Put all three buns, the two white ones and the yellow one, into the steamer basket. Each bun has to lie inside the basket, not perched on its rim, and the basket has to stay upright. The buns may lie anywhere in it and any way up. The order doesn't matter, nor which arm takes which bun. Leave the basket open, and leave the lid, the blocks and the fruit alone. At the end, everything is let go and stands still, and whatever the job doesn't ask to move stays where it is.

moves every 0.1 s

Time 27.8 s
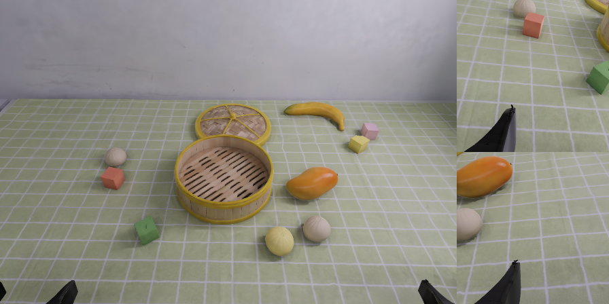C542 R583599294501541591600506496100 L439595291509539592599484498100

R498499500496498498500
R496499500493496496500
R492498502487492493495
R489497503484489491495
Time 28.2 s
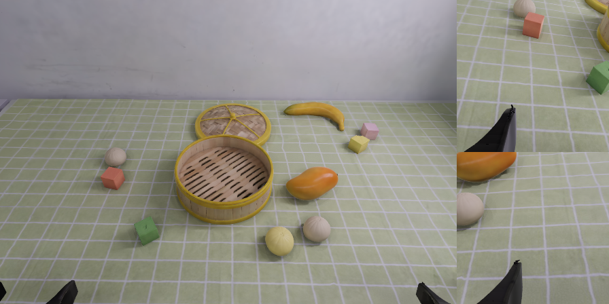C542 R582600294498550586600502501097 L439595291509539592599484498100

R487497506482486489495
R486498508481484488500
R484497512481483489500
R483497514481481489500
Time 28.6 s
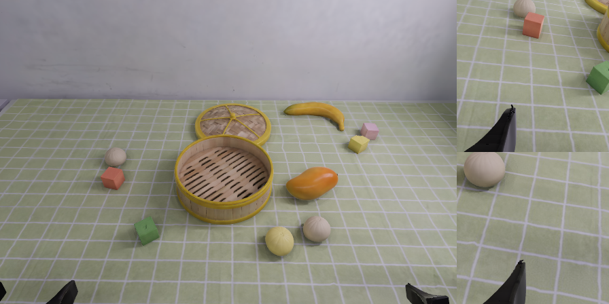C542 R576599296492569572598491519093 L439595291509539592599484498100

R480497518482480491495
R479498521483479491495
R478499526484479492494
R476501529484478493500
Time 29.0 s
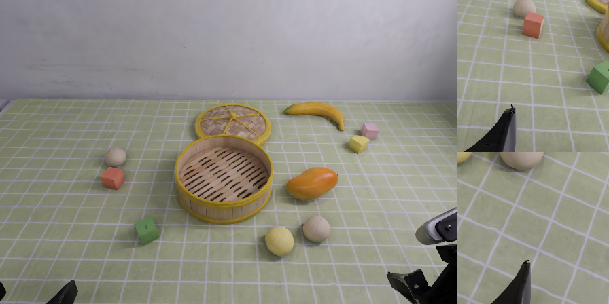C542 R570599302485583554590488543086 L439595291509539592599484498100

R473504532485477494500
R471506534486476495500
R469510536488476496495
R467514537488476497495
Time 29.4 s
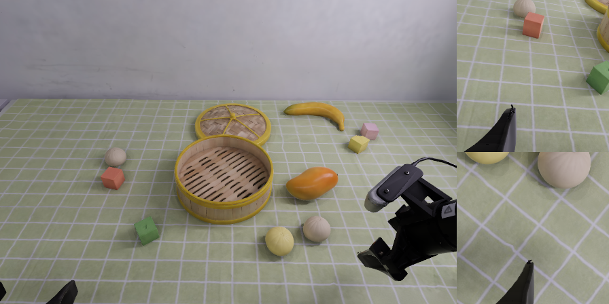C542 R561602314479592534575493566082 L439595291509539592599484498100

R467516537490477499495
R468518535491478500500
R473516528494482500500
R478514521495486501500
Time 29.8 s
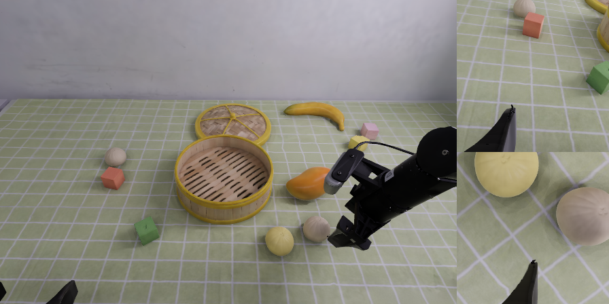C542 R551608325473594520558499581079 L439595291509539592599484498100

R487508511497492501500
R493504505498495501500
R496501501
R497500501
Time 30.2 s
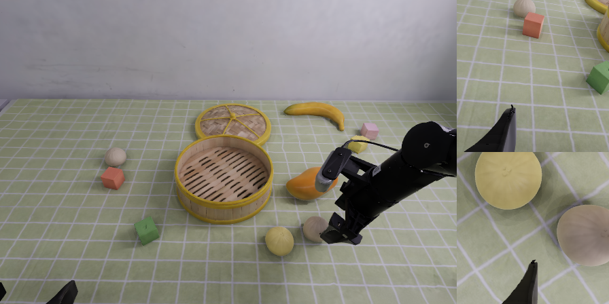C542 R549610327472594517554501584079 L439595291509539592599484498100

R498500501
R498500501
hold
hold
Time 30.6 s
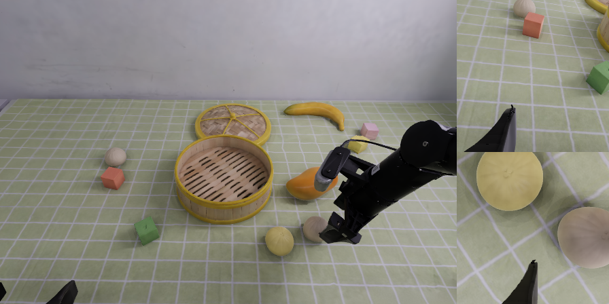C542 R549610327472594517553501584079 L439595291509539592599484498100

hold
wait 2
R494510504
R489520508
R487528510
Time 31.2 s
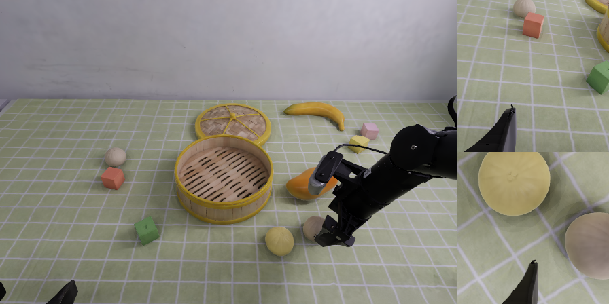C542 R546614327471595514553503585079 L439595291509539592599484498100

R488530512
R492524509502501499495
R495518506502501499495
R498510502502501499460
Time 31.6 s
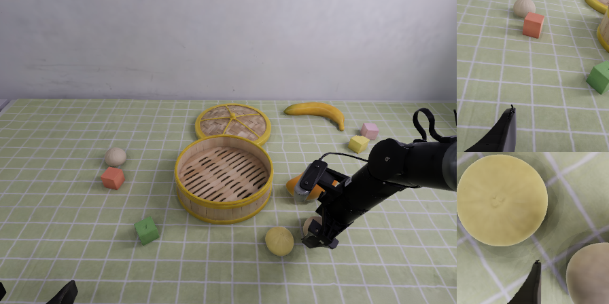C542 R543621330472595516553502585067 L439595291509539592599484498100

R500506500501501500460
R501504499500501500472
R502503498500501500490
R500493499500501500490
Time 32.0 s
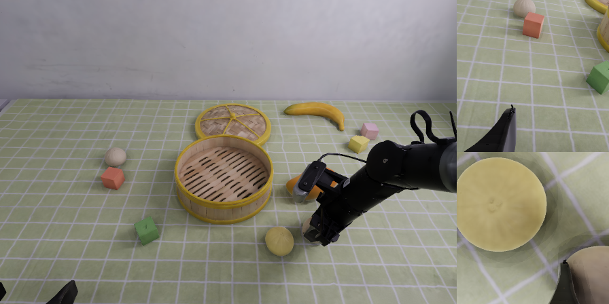C542 R543621331472594516553501585043 L439595291509539592599484498100

R499484500500501499490
R493469503500501500490
R487455508502501501490
R490464508
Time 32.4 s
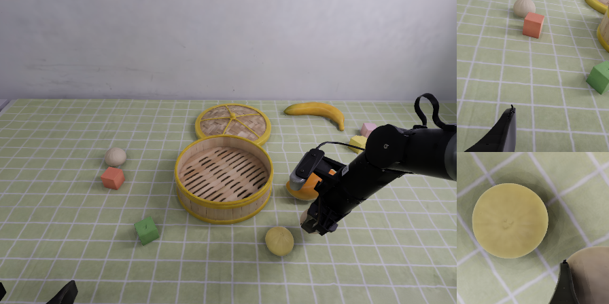C542 R540613332471594516553502585043 L439595291509539592599484498100

R496479504
R500491501
R502494501
R501494502
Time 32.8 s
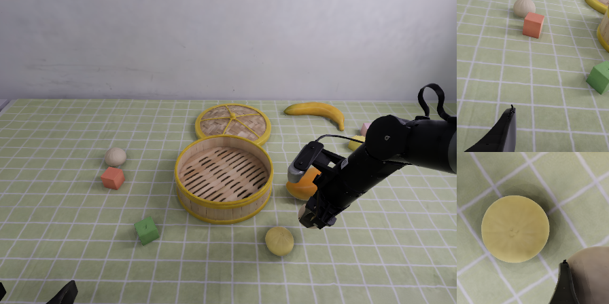C542 R539611332471594516554502584043 L439595291509539592599484498100

R501494502
R501495502
R500496501
R500498501
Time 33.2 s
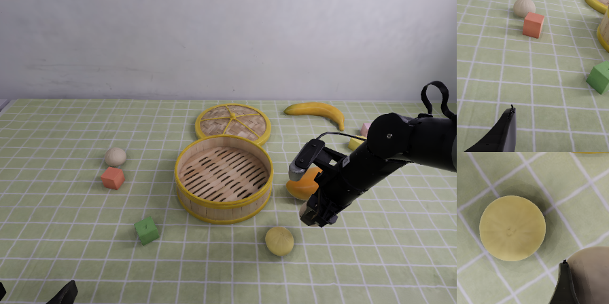C542 R540610332471594517554501584043 L439595291509539592599484498100

hold
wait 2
R493489504
R486478508501501501490
R470472517502503503490
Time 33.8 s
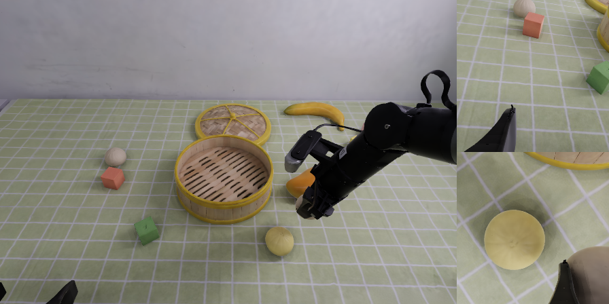C542 R536605334470594519554500584043 L439595291509539592599484498100

R458472523503505504490
R447478528503506505490
R442486531502506505490
R439496533502507506490
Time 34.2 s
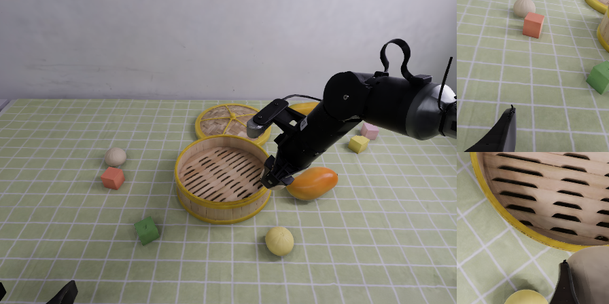C542 R518596344466591525559500581043 L439595291509539592599484498100

R438502535503507506490
R438513535503507506490
R439520536504507506490
R448529532504506505490
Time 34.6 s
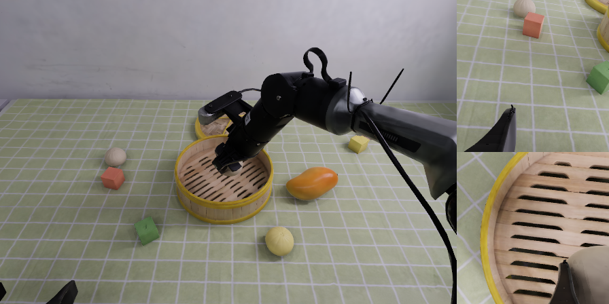C542 R497600355463588530564501577043 L439595291509539592599484498100

R457535527504505504490
R471535520503503503490
R481532515502502502490
R490524510
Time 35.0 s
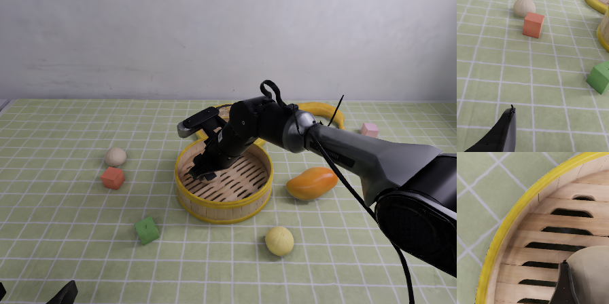C542 R488612360462587532567501575043 L439595291509539592599484498100

R494517507
R497510505502501501524
R498508504502500501524
R499508502501500500515
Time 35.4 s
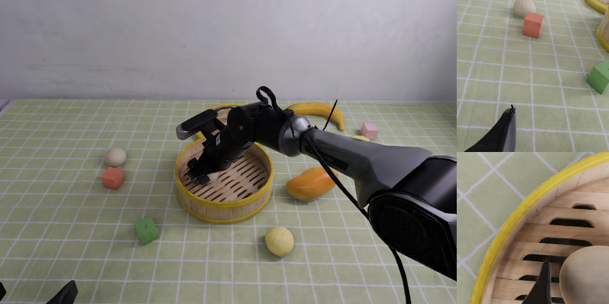C542 R486613361461585534567501574064 L439595291509539592599484498100

R500509501
R500510500
R500510500
R501509500
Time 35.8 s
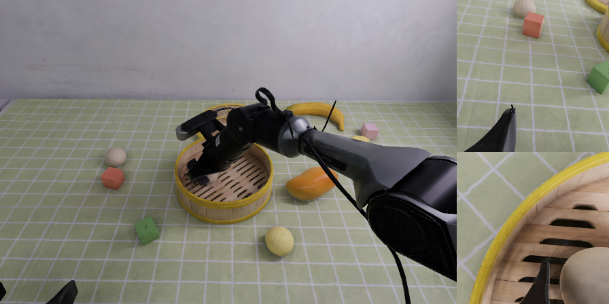C542 R486614361461585534567501574065 L439595291509539592599484498100

R501507500
R501505500
R500503500
hold
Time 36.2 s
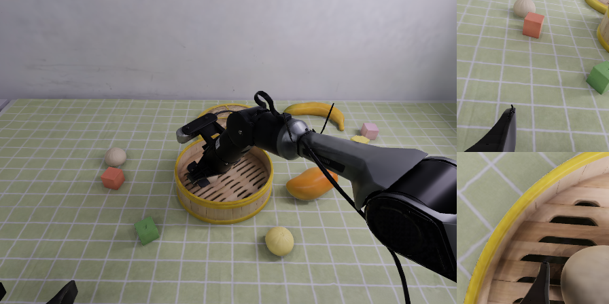C542 R487615361462586534567500574065 L439595291509539592599484498100

hold
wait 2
R504489497
R507478493
R517465482499502499500
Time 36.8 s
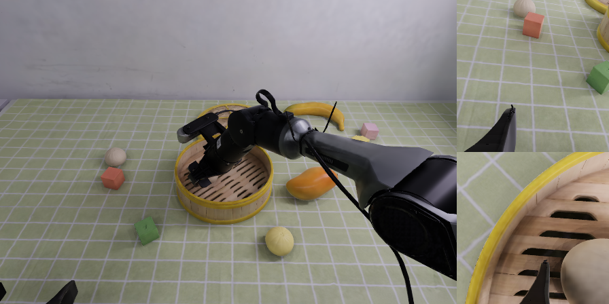C542 R488613360462586534567500574065 L439595291509539592599484498100

R527455473498503499500
R538460462497505497500
R544470455495506496500
R549486451494507495507
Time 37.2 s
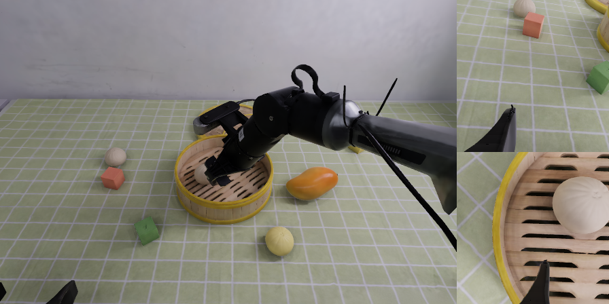C542 R500601348466588533571500571067 L439595291509539592599484498100

R550496448494508495507
R550507449494508495507
R549512451495508496500
R543519457496508497505
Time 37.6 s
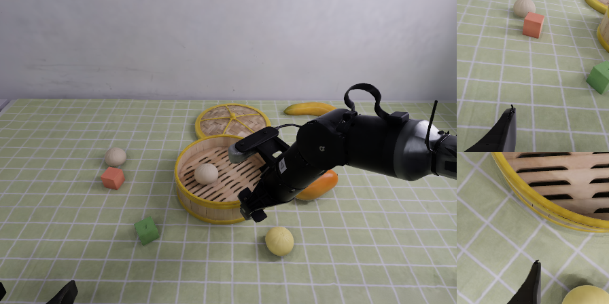C542 R517604330475593529576500565076 L439595291509539592599484498100

R539523461497507497500
R529523472498505498500
R521521481499504499500
R510511492
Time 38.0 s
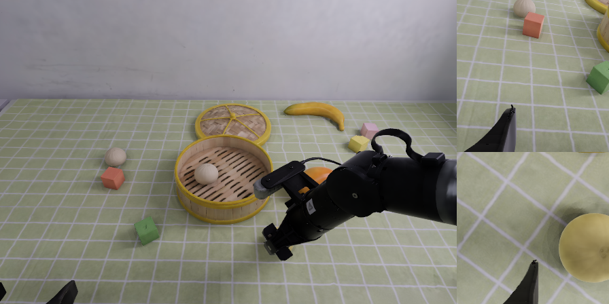C542 R527613320480594527580500561078 L439595291509539592599484498100

R504502498
R501497501
R500496501
R500497501
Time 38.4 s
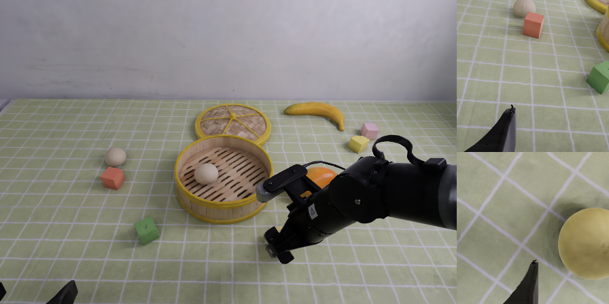C542 R527613320480594527580500560078 L439595291509539592599484498100

R501497501
R501498501
hold
hold
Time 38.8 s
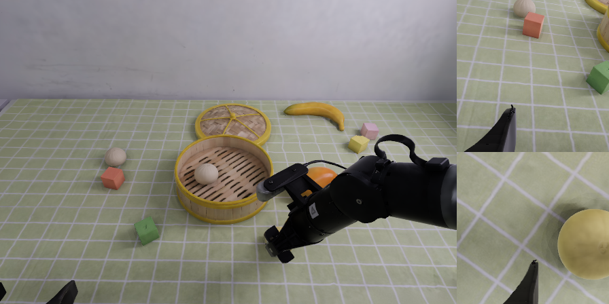C542 R527612320480594528580500560078 L439595291509539592599484498100

hold
R497507505
R494514510
R492521512
R492524513
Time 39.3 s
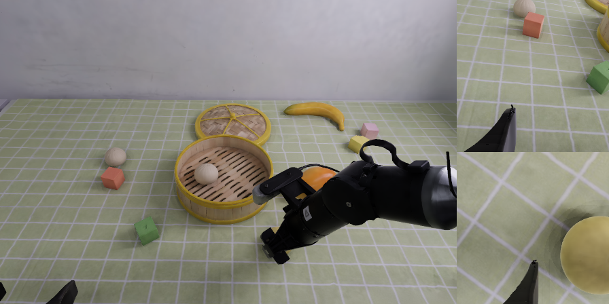C542 R526617321480594527580500560078 L439595291509539592599484498100

R493520511
R494515510
R496508507501500501460
R498504506501500501460
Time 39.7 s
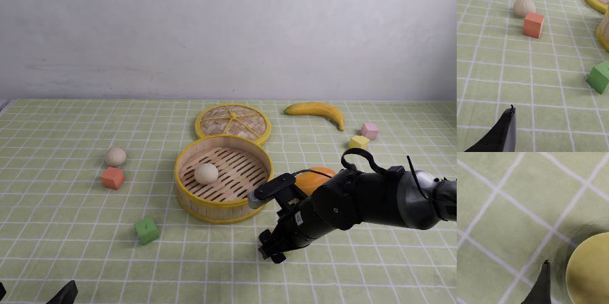C542 R525621323480594528580500560055 L439595291509539592599484498100

R499502505501500500469
R499502503500500500486
R499493504500500500488
R498484505500500500488
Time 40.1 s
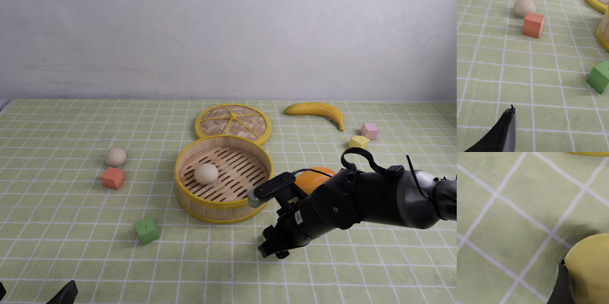C542 R524621324479594528580500560045 L439595291509539592599484498100

R496471508500499500488
R494460511
R495468509
R498482504
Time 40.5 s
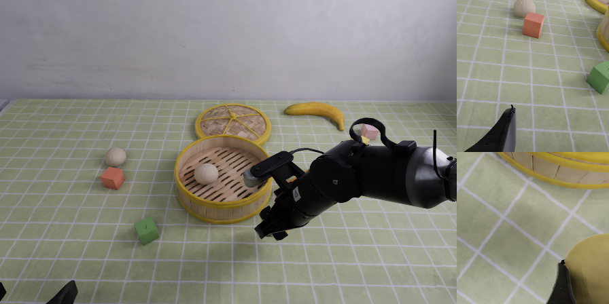C542 R523612327479594529579499561045 L439595291509539592599484498100

R500493500
R500496499
R500496500
R499496501
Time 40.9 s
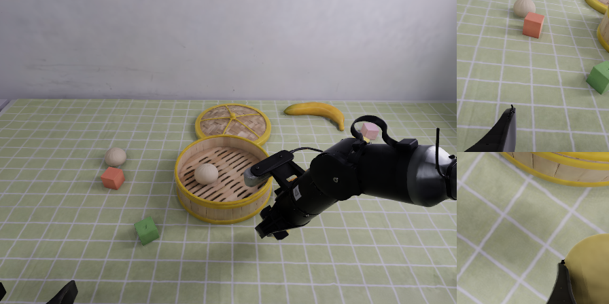C542 R523611327480594528579499561045 L439595291509539592599484498100

R499496501
R499497501
hold
hold
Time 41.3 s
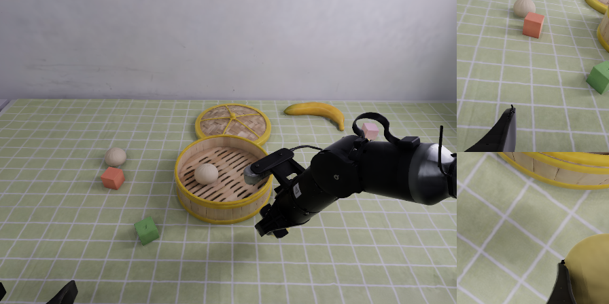C542 R523611327479594528579500561045 L439595291509539592599484498100

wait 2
R495488508500499500490
R490476517500498501490
R481464531501496501490
R476461539500494500490
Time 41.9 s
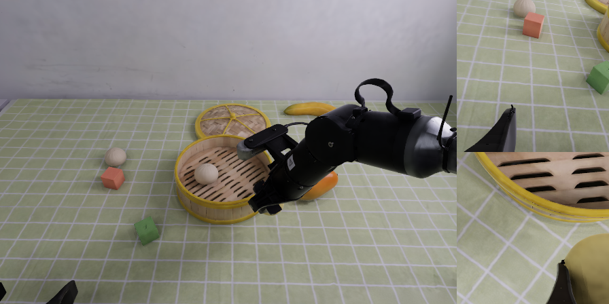C542 R518600335476593529578500563045 L439595291509539592599484498100

R469479548500492500490
R465498554499492500490
R470527546499493499490
R478546535498494499490
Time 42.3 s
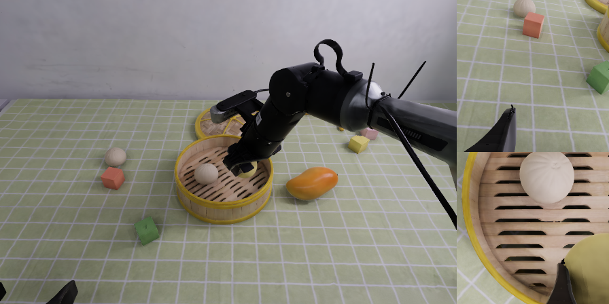C542 R507599351473592528572500569045 L439595291509539592599484498100

R487549520498496499490
R491544514
R494530509
R496521505
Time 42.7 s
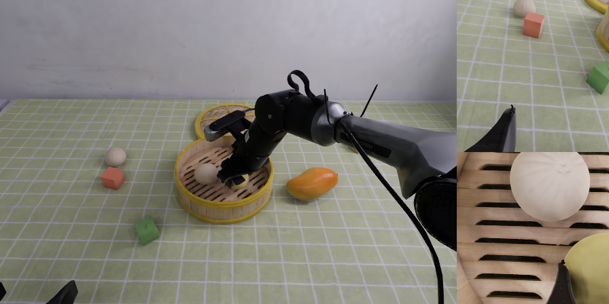C542 R504612355473593526570501571045 L439595291509539592599484498100

R498515502501500500522
R500513500500500500522
R500511500500500500514
R500510499
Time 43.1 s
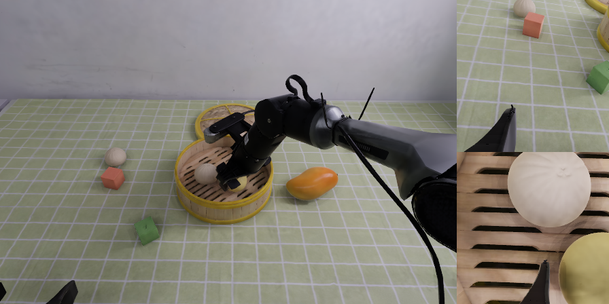C542 R504613356472592527570500571065 L439595291509539592599484498100

R501509499
R501509498
R501509498
R501508498
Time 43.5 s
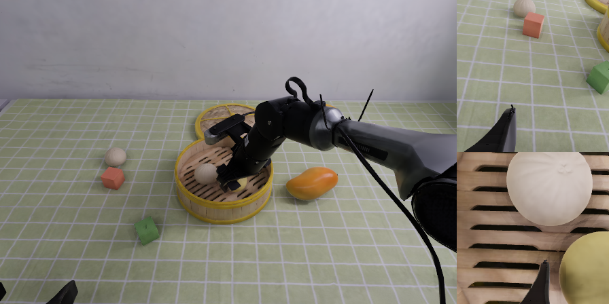C542 R504614356472592527570500571065 L439595291509539592599484498100

R500506499
R500503500
R500502500
hold
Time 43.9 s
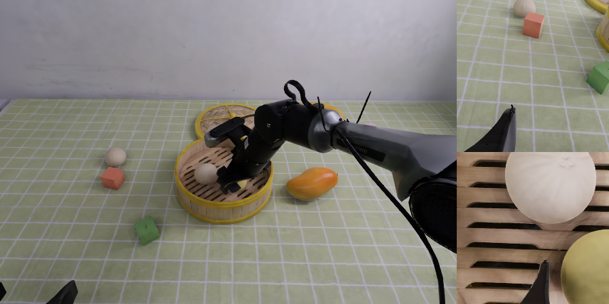C542 R504615356473593526570500571065 L439595291509539592599484498100

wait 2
R502487499 L499501501495500500500
R504474498 L499501502491499501500
R516457492501504500500 L497500506484498501495
R527442489503508502500 L497498509479498502495
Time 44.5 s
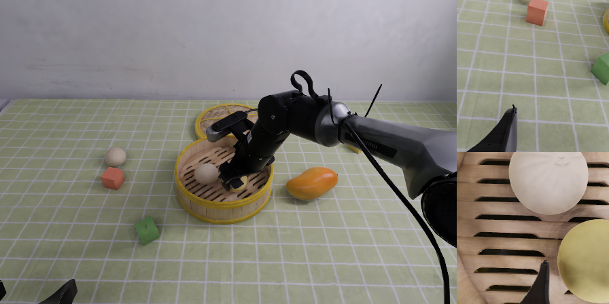C542 R506608354473592527571501570065 L438596291507549587599485500097

R543444483505513503513 L496496519476497502495
R555454478505517502513 L496494527475496502500
R562467475505519502507 L495492541476496502495
R564474475507521503500 L494492551477495503500
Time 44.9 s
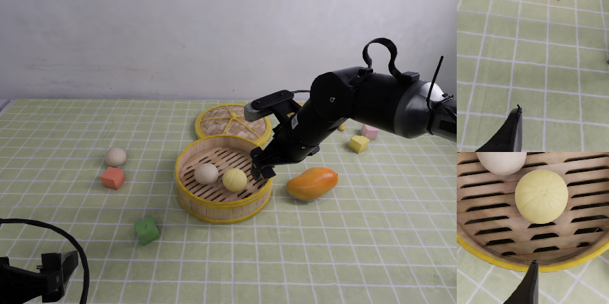C542 R523594347476590536583500556078 L437593301503571570599488508092

R566480475508521503500 L495495562480496503500
R566484475508521503500 L495498569482495503500
R564490476507518503500 L495504573485496503495
R561494476507516503500 L495509575488496503495
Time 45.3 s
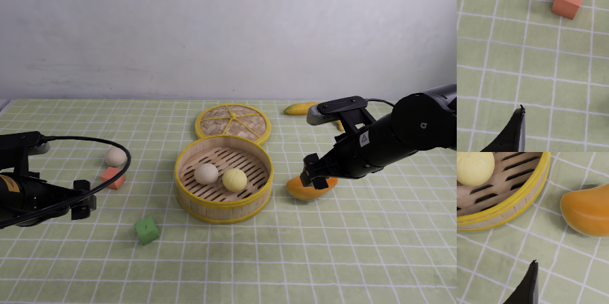C542 R545590338482587546593500536078 L436593325498584554599494513088

R550498481506512502500 L495516575490496502495
R539500485505509501500 L494518576492496502500
R521499493503504501500 L493522575494496502495
R509497497 L493526574495496503500
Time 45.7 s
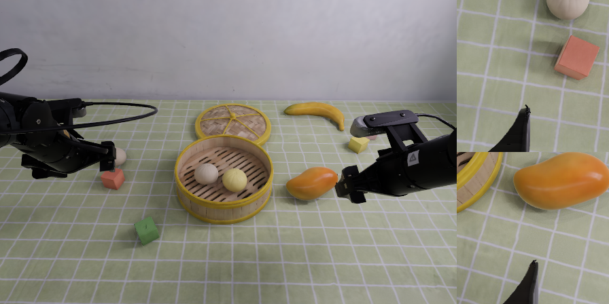C542 R558590333486585551596500527078 L434598351494588547599497517082

R502496500 L493528568497496503500
R500496500 L494530564498496502500
R500497500 L495526550498496502500
R501497500 L495522539499497501500
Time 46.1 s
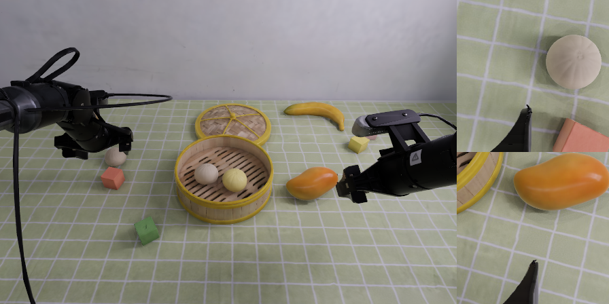C542 R558590333485584551596500527078 L433607371491589545598500520081

R500497500 L496514521
R500499500 L497508509
L497504503
L496503502
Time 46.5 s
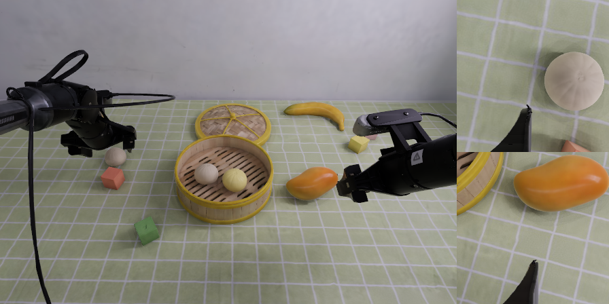C542 R558590333485584552596500527078 L433609374490589545598500520081

L496504501
L497504501
L497504500
L498502500
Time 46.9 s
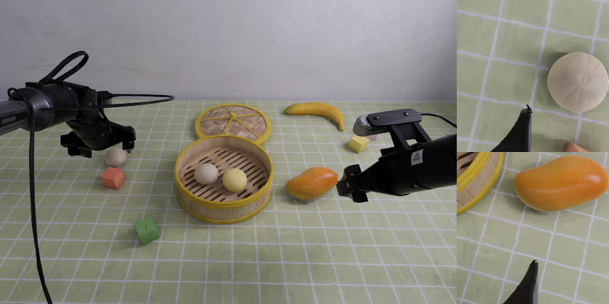C542 R558590333485584552596500527078 L432610374490589544598500521081

hold
hold
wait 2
L499505506
L499511513
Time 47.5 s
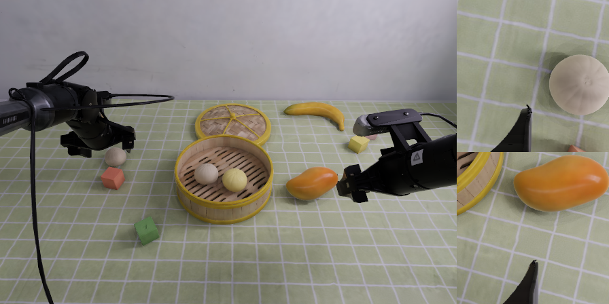C542 R558590333485584552596500527078 L432611376490589544598500522081

L498518516
L498523516
L498523515
L498520515
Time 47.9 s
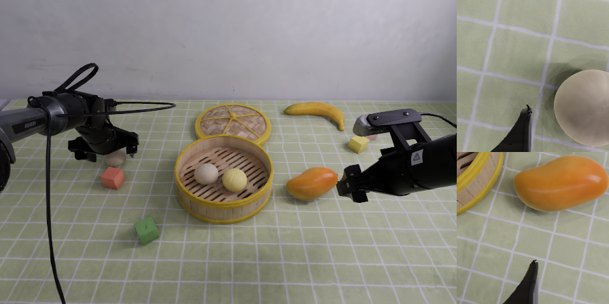C542 R558590333485584552596500527078 L431619380489590542598501522081

L499515513502501501493
L499510511502501501493
L500505508502500500460
L501501505502500500460
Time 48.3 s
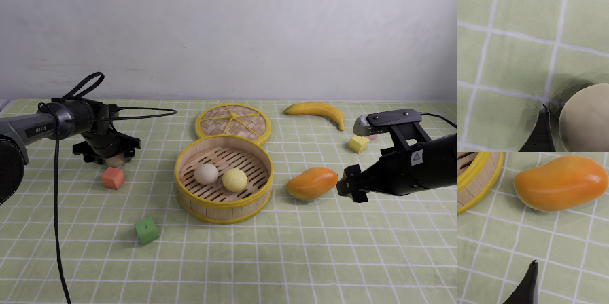C542 R558590333485584552596500527078 L430623382489590542598502522052

L501498504502500500472
L501497504502500500489
L504489503502501500491
L506480503502501500491
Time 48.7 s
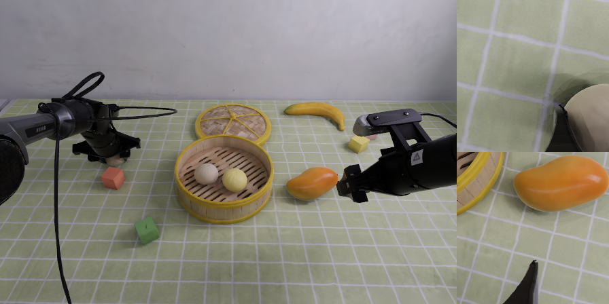C542 R558590333485584552596500527078 L430623382488590543597502523041

L514467501502502500491
L522455499501504500490
L520462499502504500490
L514474499502503499490
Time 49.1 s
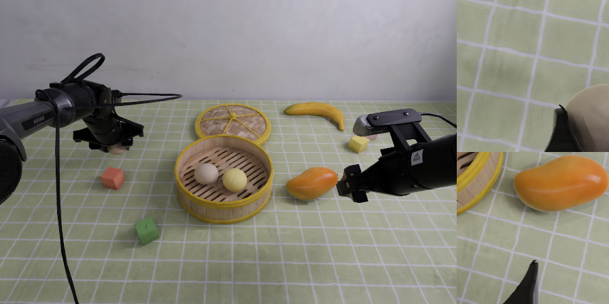C542 R558590333485584552596500527078 L434613383489589543598502521041

L507487499
L505492499
L504492499
L504492500
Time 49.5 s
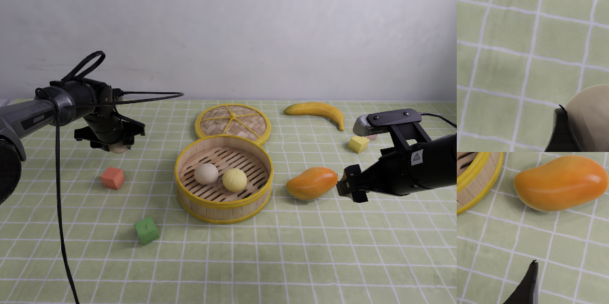C542 R558590333485584552596500527078 L435613383489589543598502520041

L503493500
L502495500
L501497500
hold
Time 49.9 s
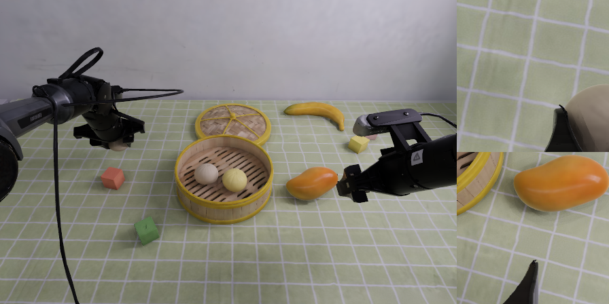C542 R558590333485584552596500527078 L435611383490589544598501520041

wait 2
L513493499500502500490
L526486497500504500490
L545478495501508500490
L557473494502511500490
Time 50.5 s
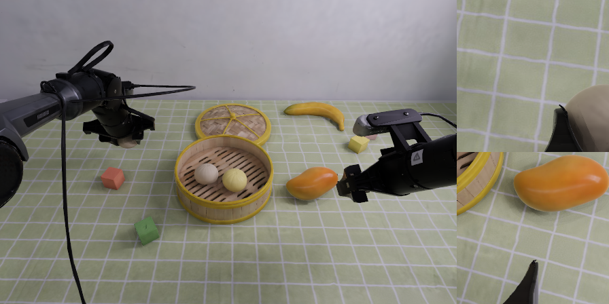C542 R558590333485584552596500527078 L445606382493589545599501514041

L566474493502514500490
L570476492501515500490
L572482491501517500490
L573487490501517500490
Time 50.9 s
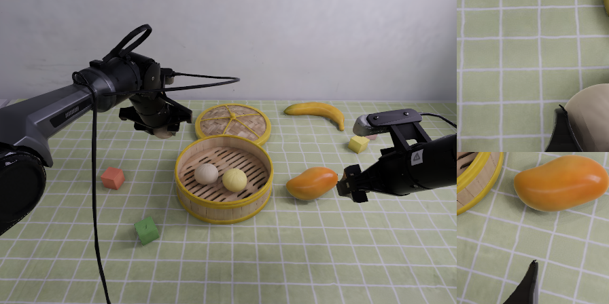C542 R558590333485584552596500527078 L468597379501588548600501496041

L573502490500517500490
L573515491500516501490
L561533492499513501490
L550545493499511501490
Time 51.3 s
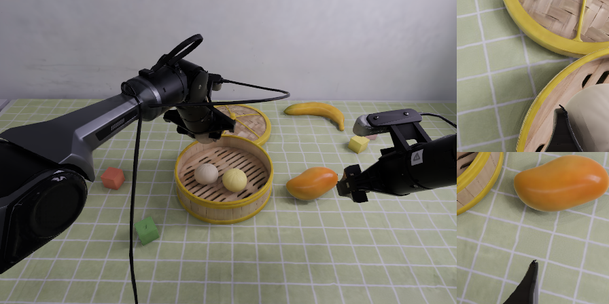C542 R558590333485584552596500527078 L492600376510587548598501478041

L531546498500507500490
L518544500500503500490
L507535501
L503527502
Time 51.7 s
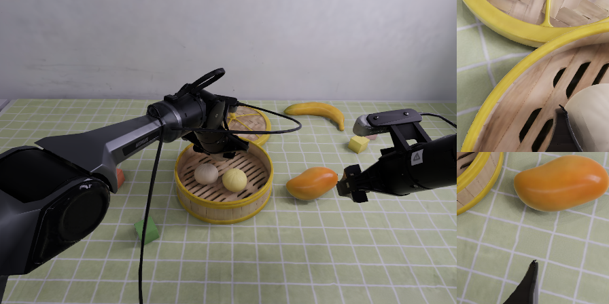C542 R558590333485584552596500527078 L498611375513588547596500474041

L501519502500500501526
L501514502500500501526
L500512501500500501516
L500512500
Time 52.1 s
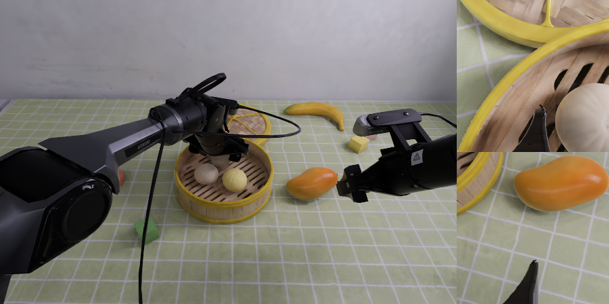C542 R558590333485584552596500527078 L498612376513587548596500473065

L500512500
L500512500
L500512499
L500510499
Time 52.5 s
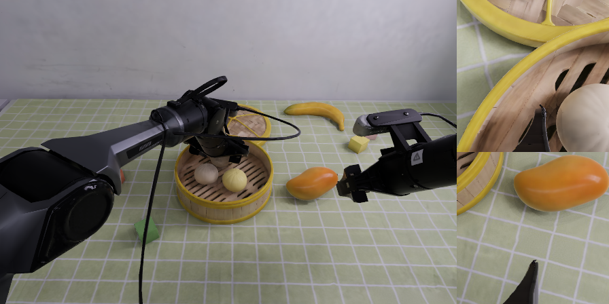C542 R558590333485584552596500527078 L498614376512587547596501474065

L499507499
L500503500
hold
hold
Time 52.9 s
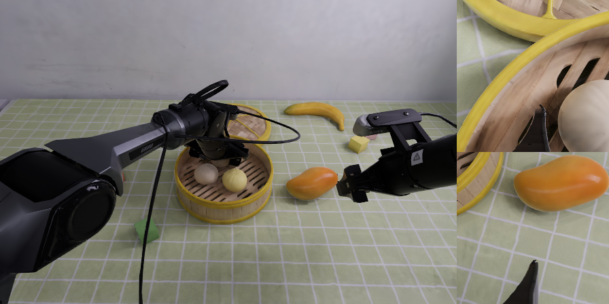C542 R558590333485584552596500527078 L498616375512588547596501474065

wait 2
L499486498
L497472495
L493454487506504497500
L491438481512508495500
L488437475517512493513
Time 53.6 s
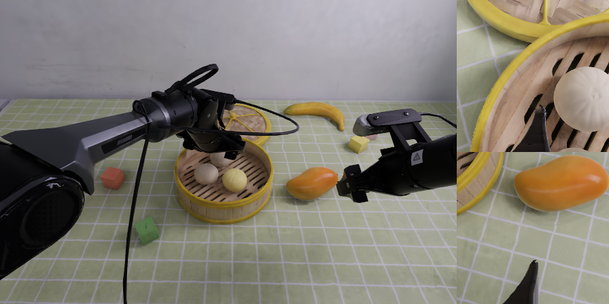C542 R558590333485584552596500527078 L496603370516584552595501469068

L487444472519513491513
L486463473516511493507
L485478476512508494500
L490488486507504496500
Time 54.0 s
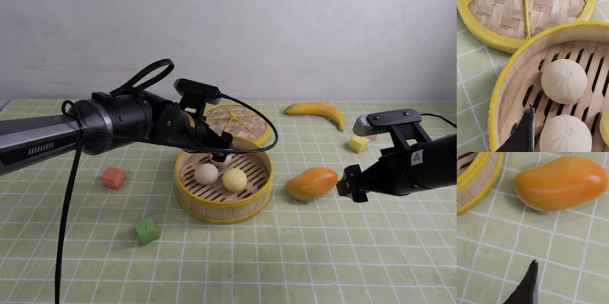C542 R558590333485584552596500527078 L492592361529574561590500457078

L494493494504502498500
L497493499
L498493500
L498494500
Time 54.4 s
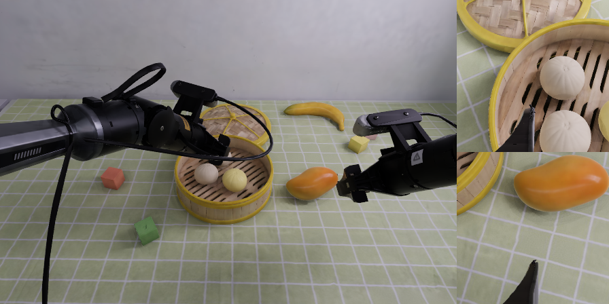C542 R558590333485584552596500527078 L492592360530573562590500456078

L497494500
L498495501
L498497501
hold
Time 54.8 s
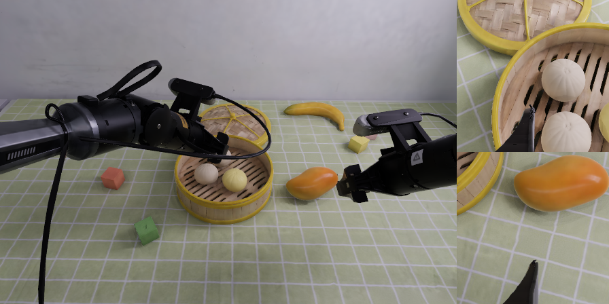C542 R558590333485584552596500527078 L491591360531572563590500456078

hold
hold
hold
hold
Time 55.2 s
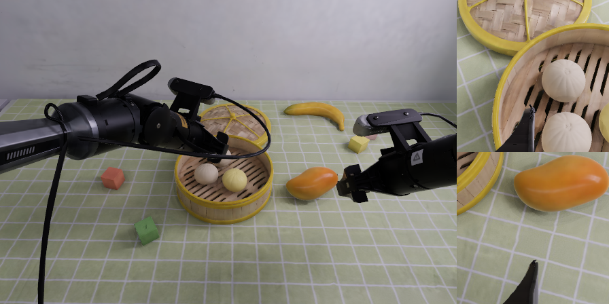C542 R558590333485584552596500527078 L491591360531572563590500456078

hold
hold
hold
hold
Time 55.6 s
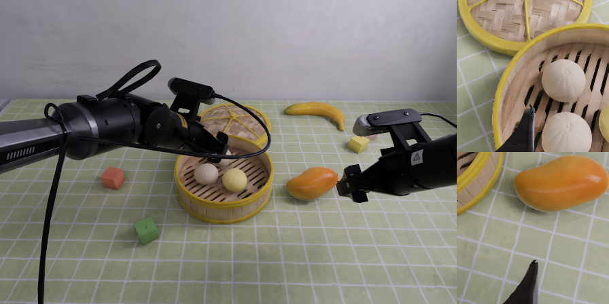C542 R558590333485584552596500527078 L491591360531572563590500456078

hold
hold
hold
hold
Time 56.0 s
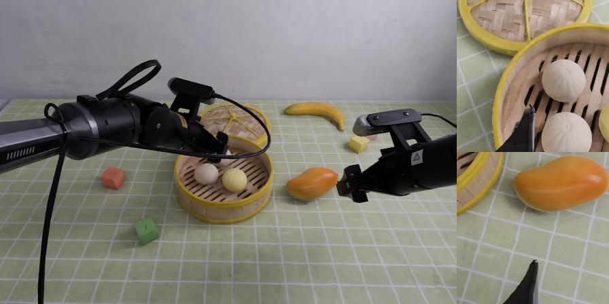C542 R558590333485584552596500527078 L491591360531572563590500456078

done
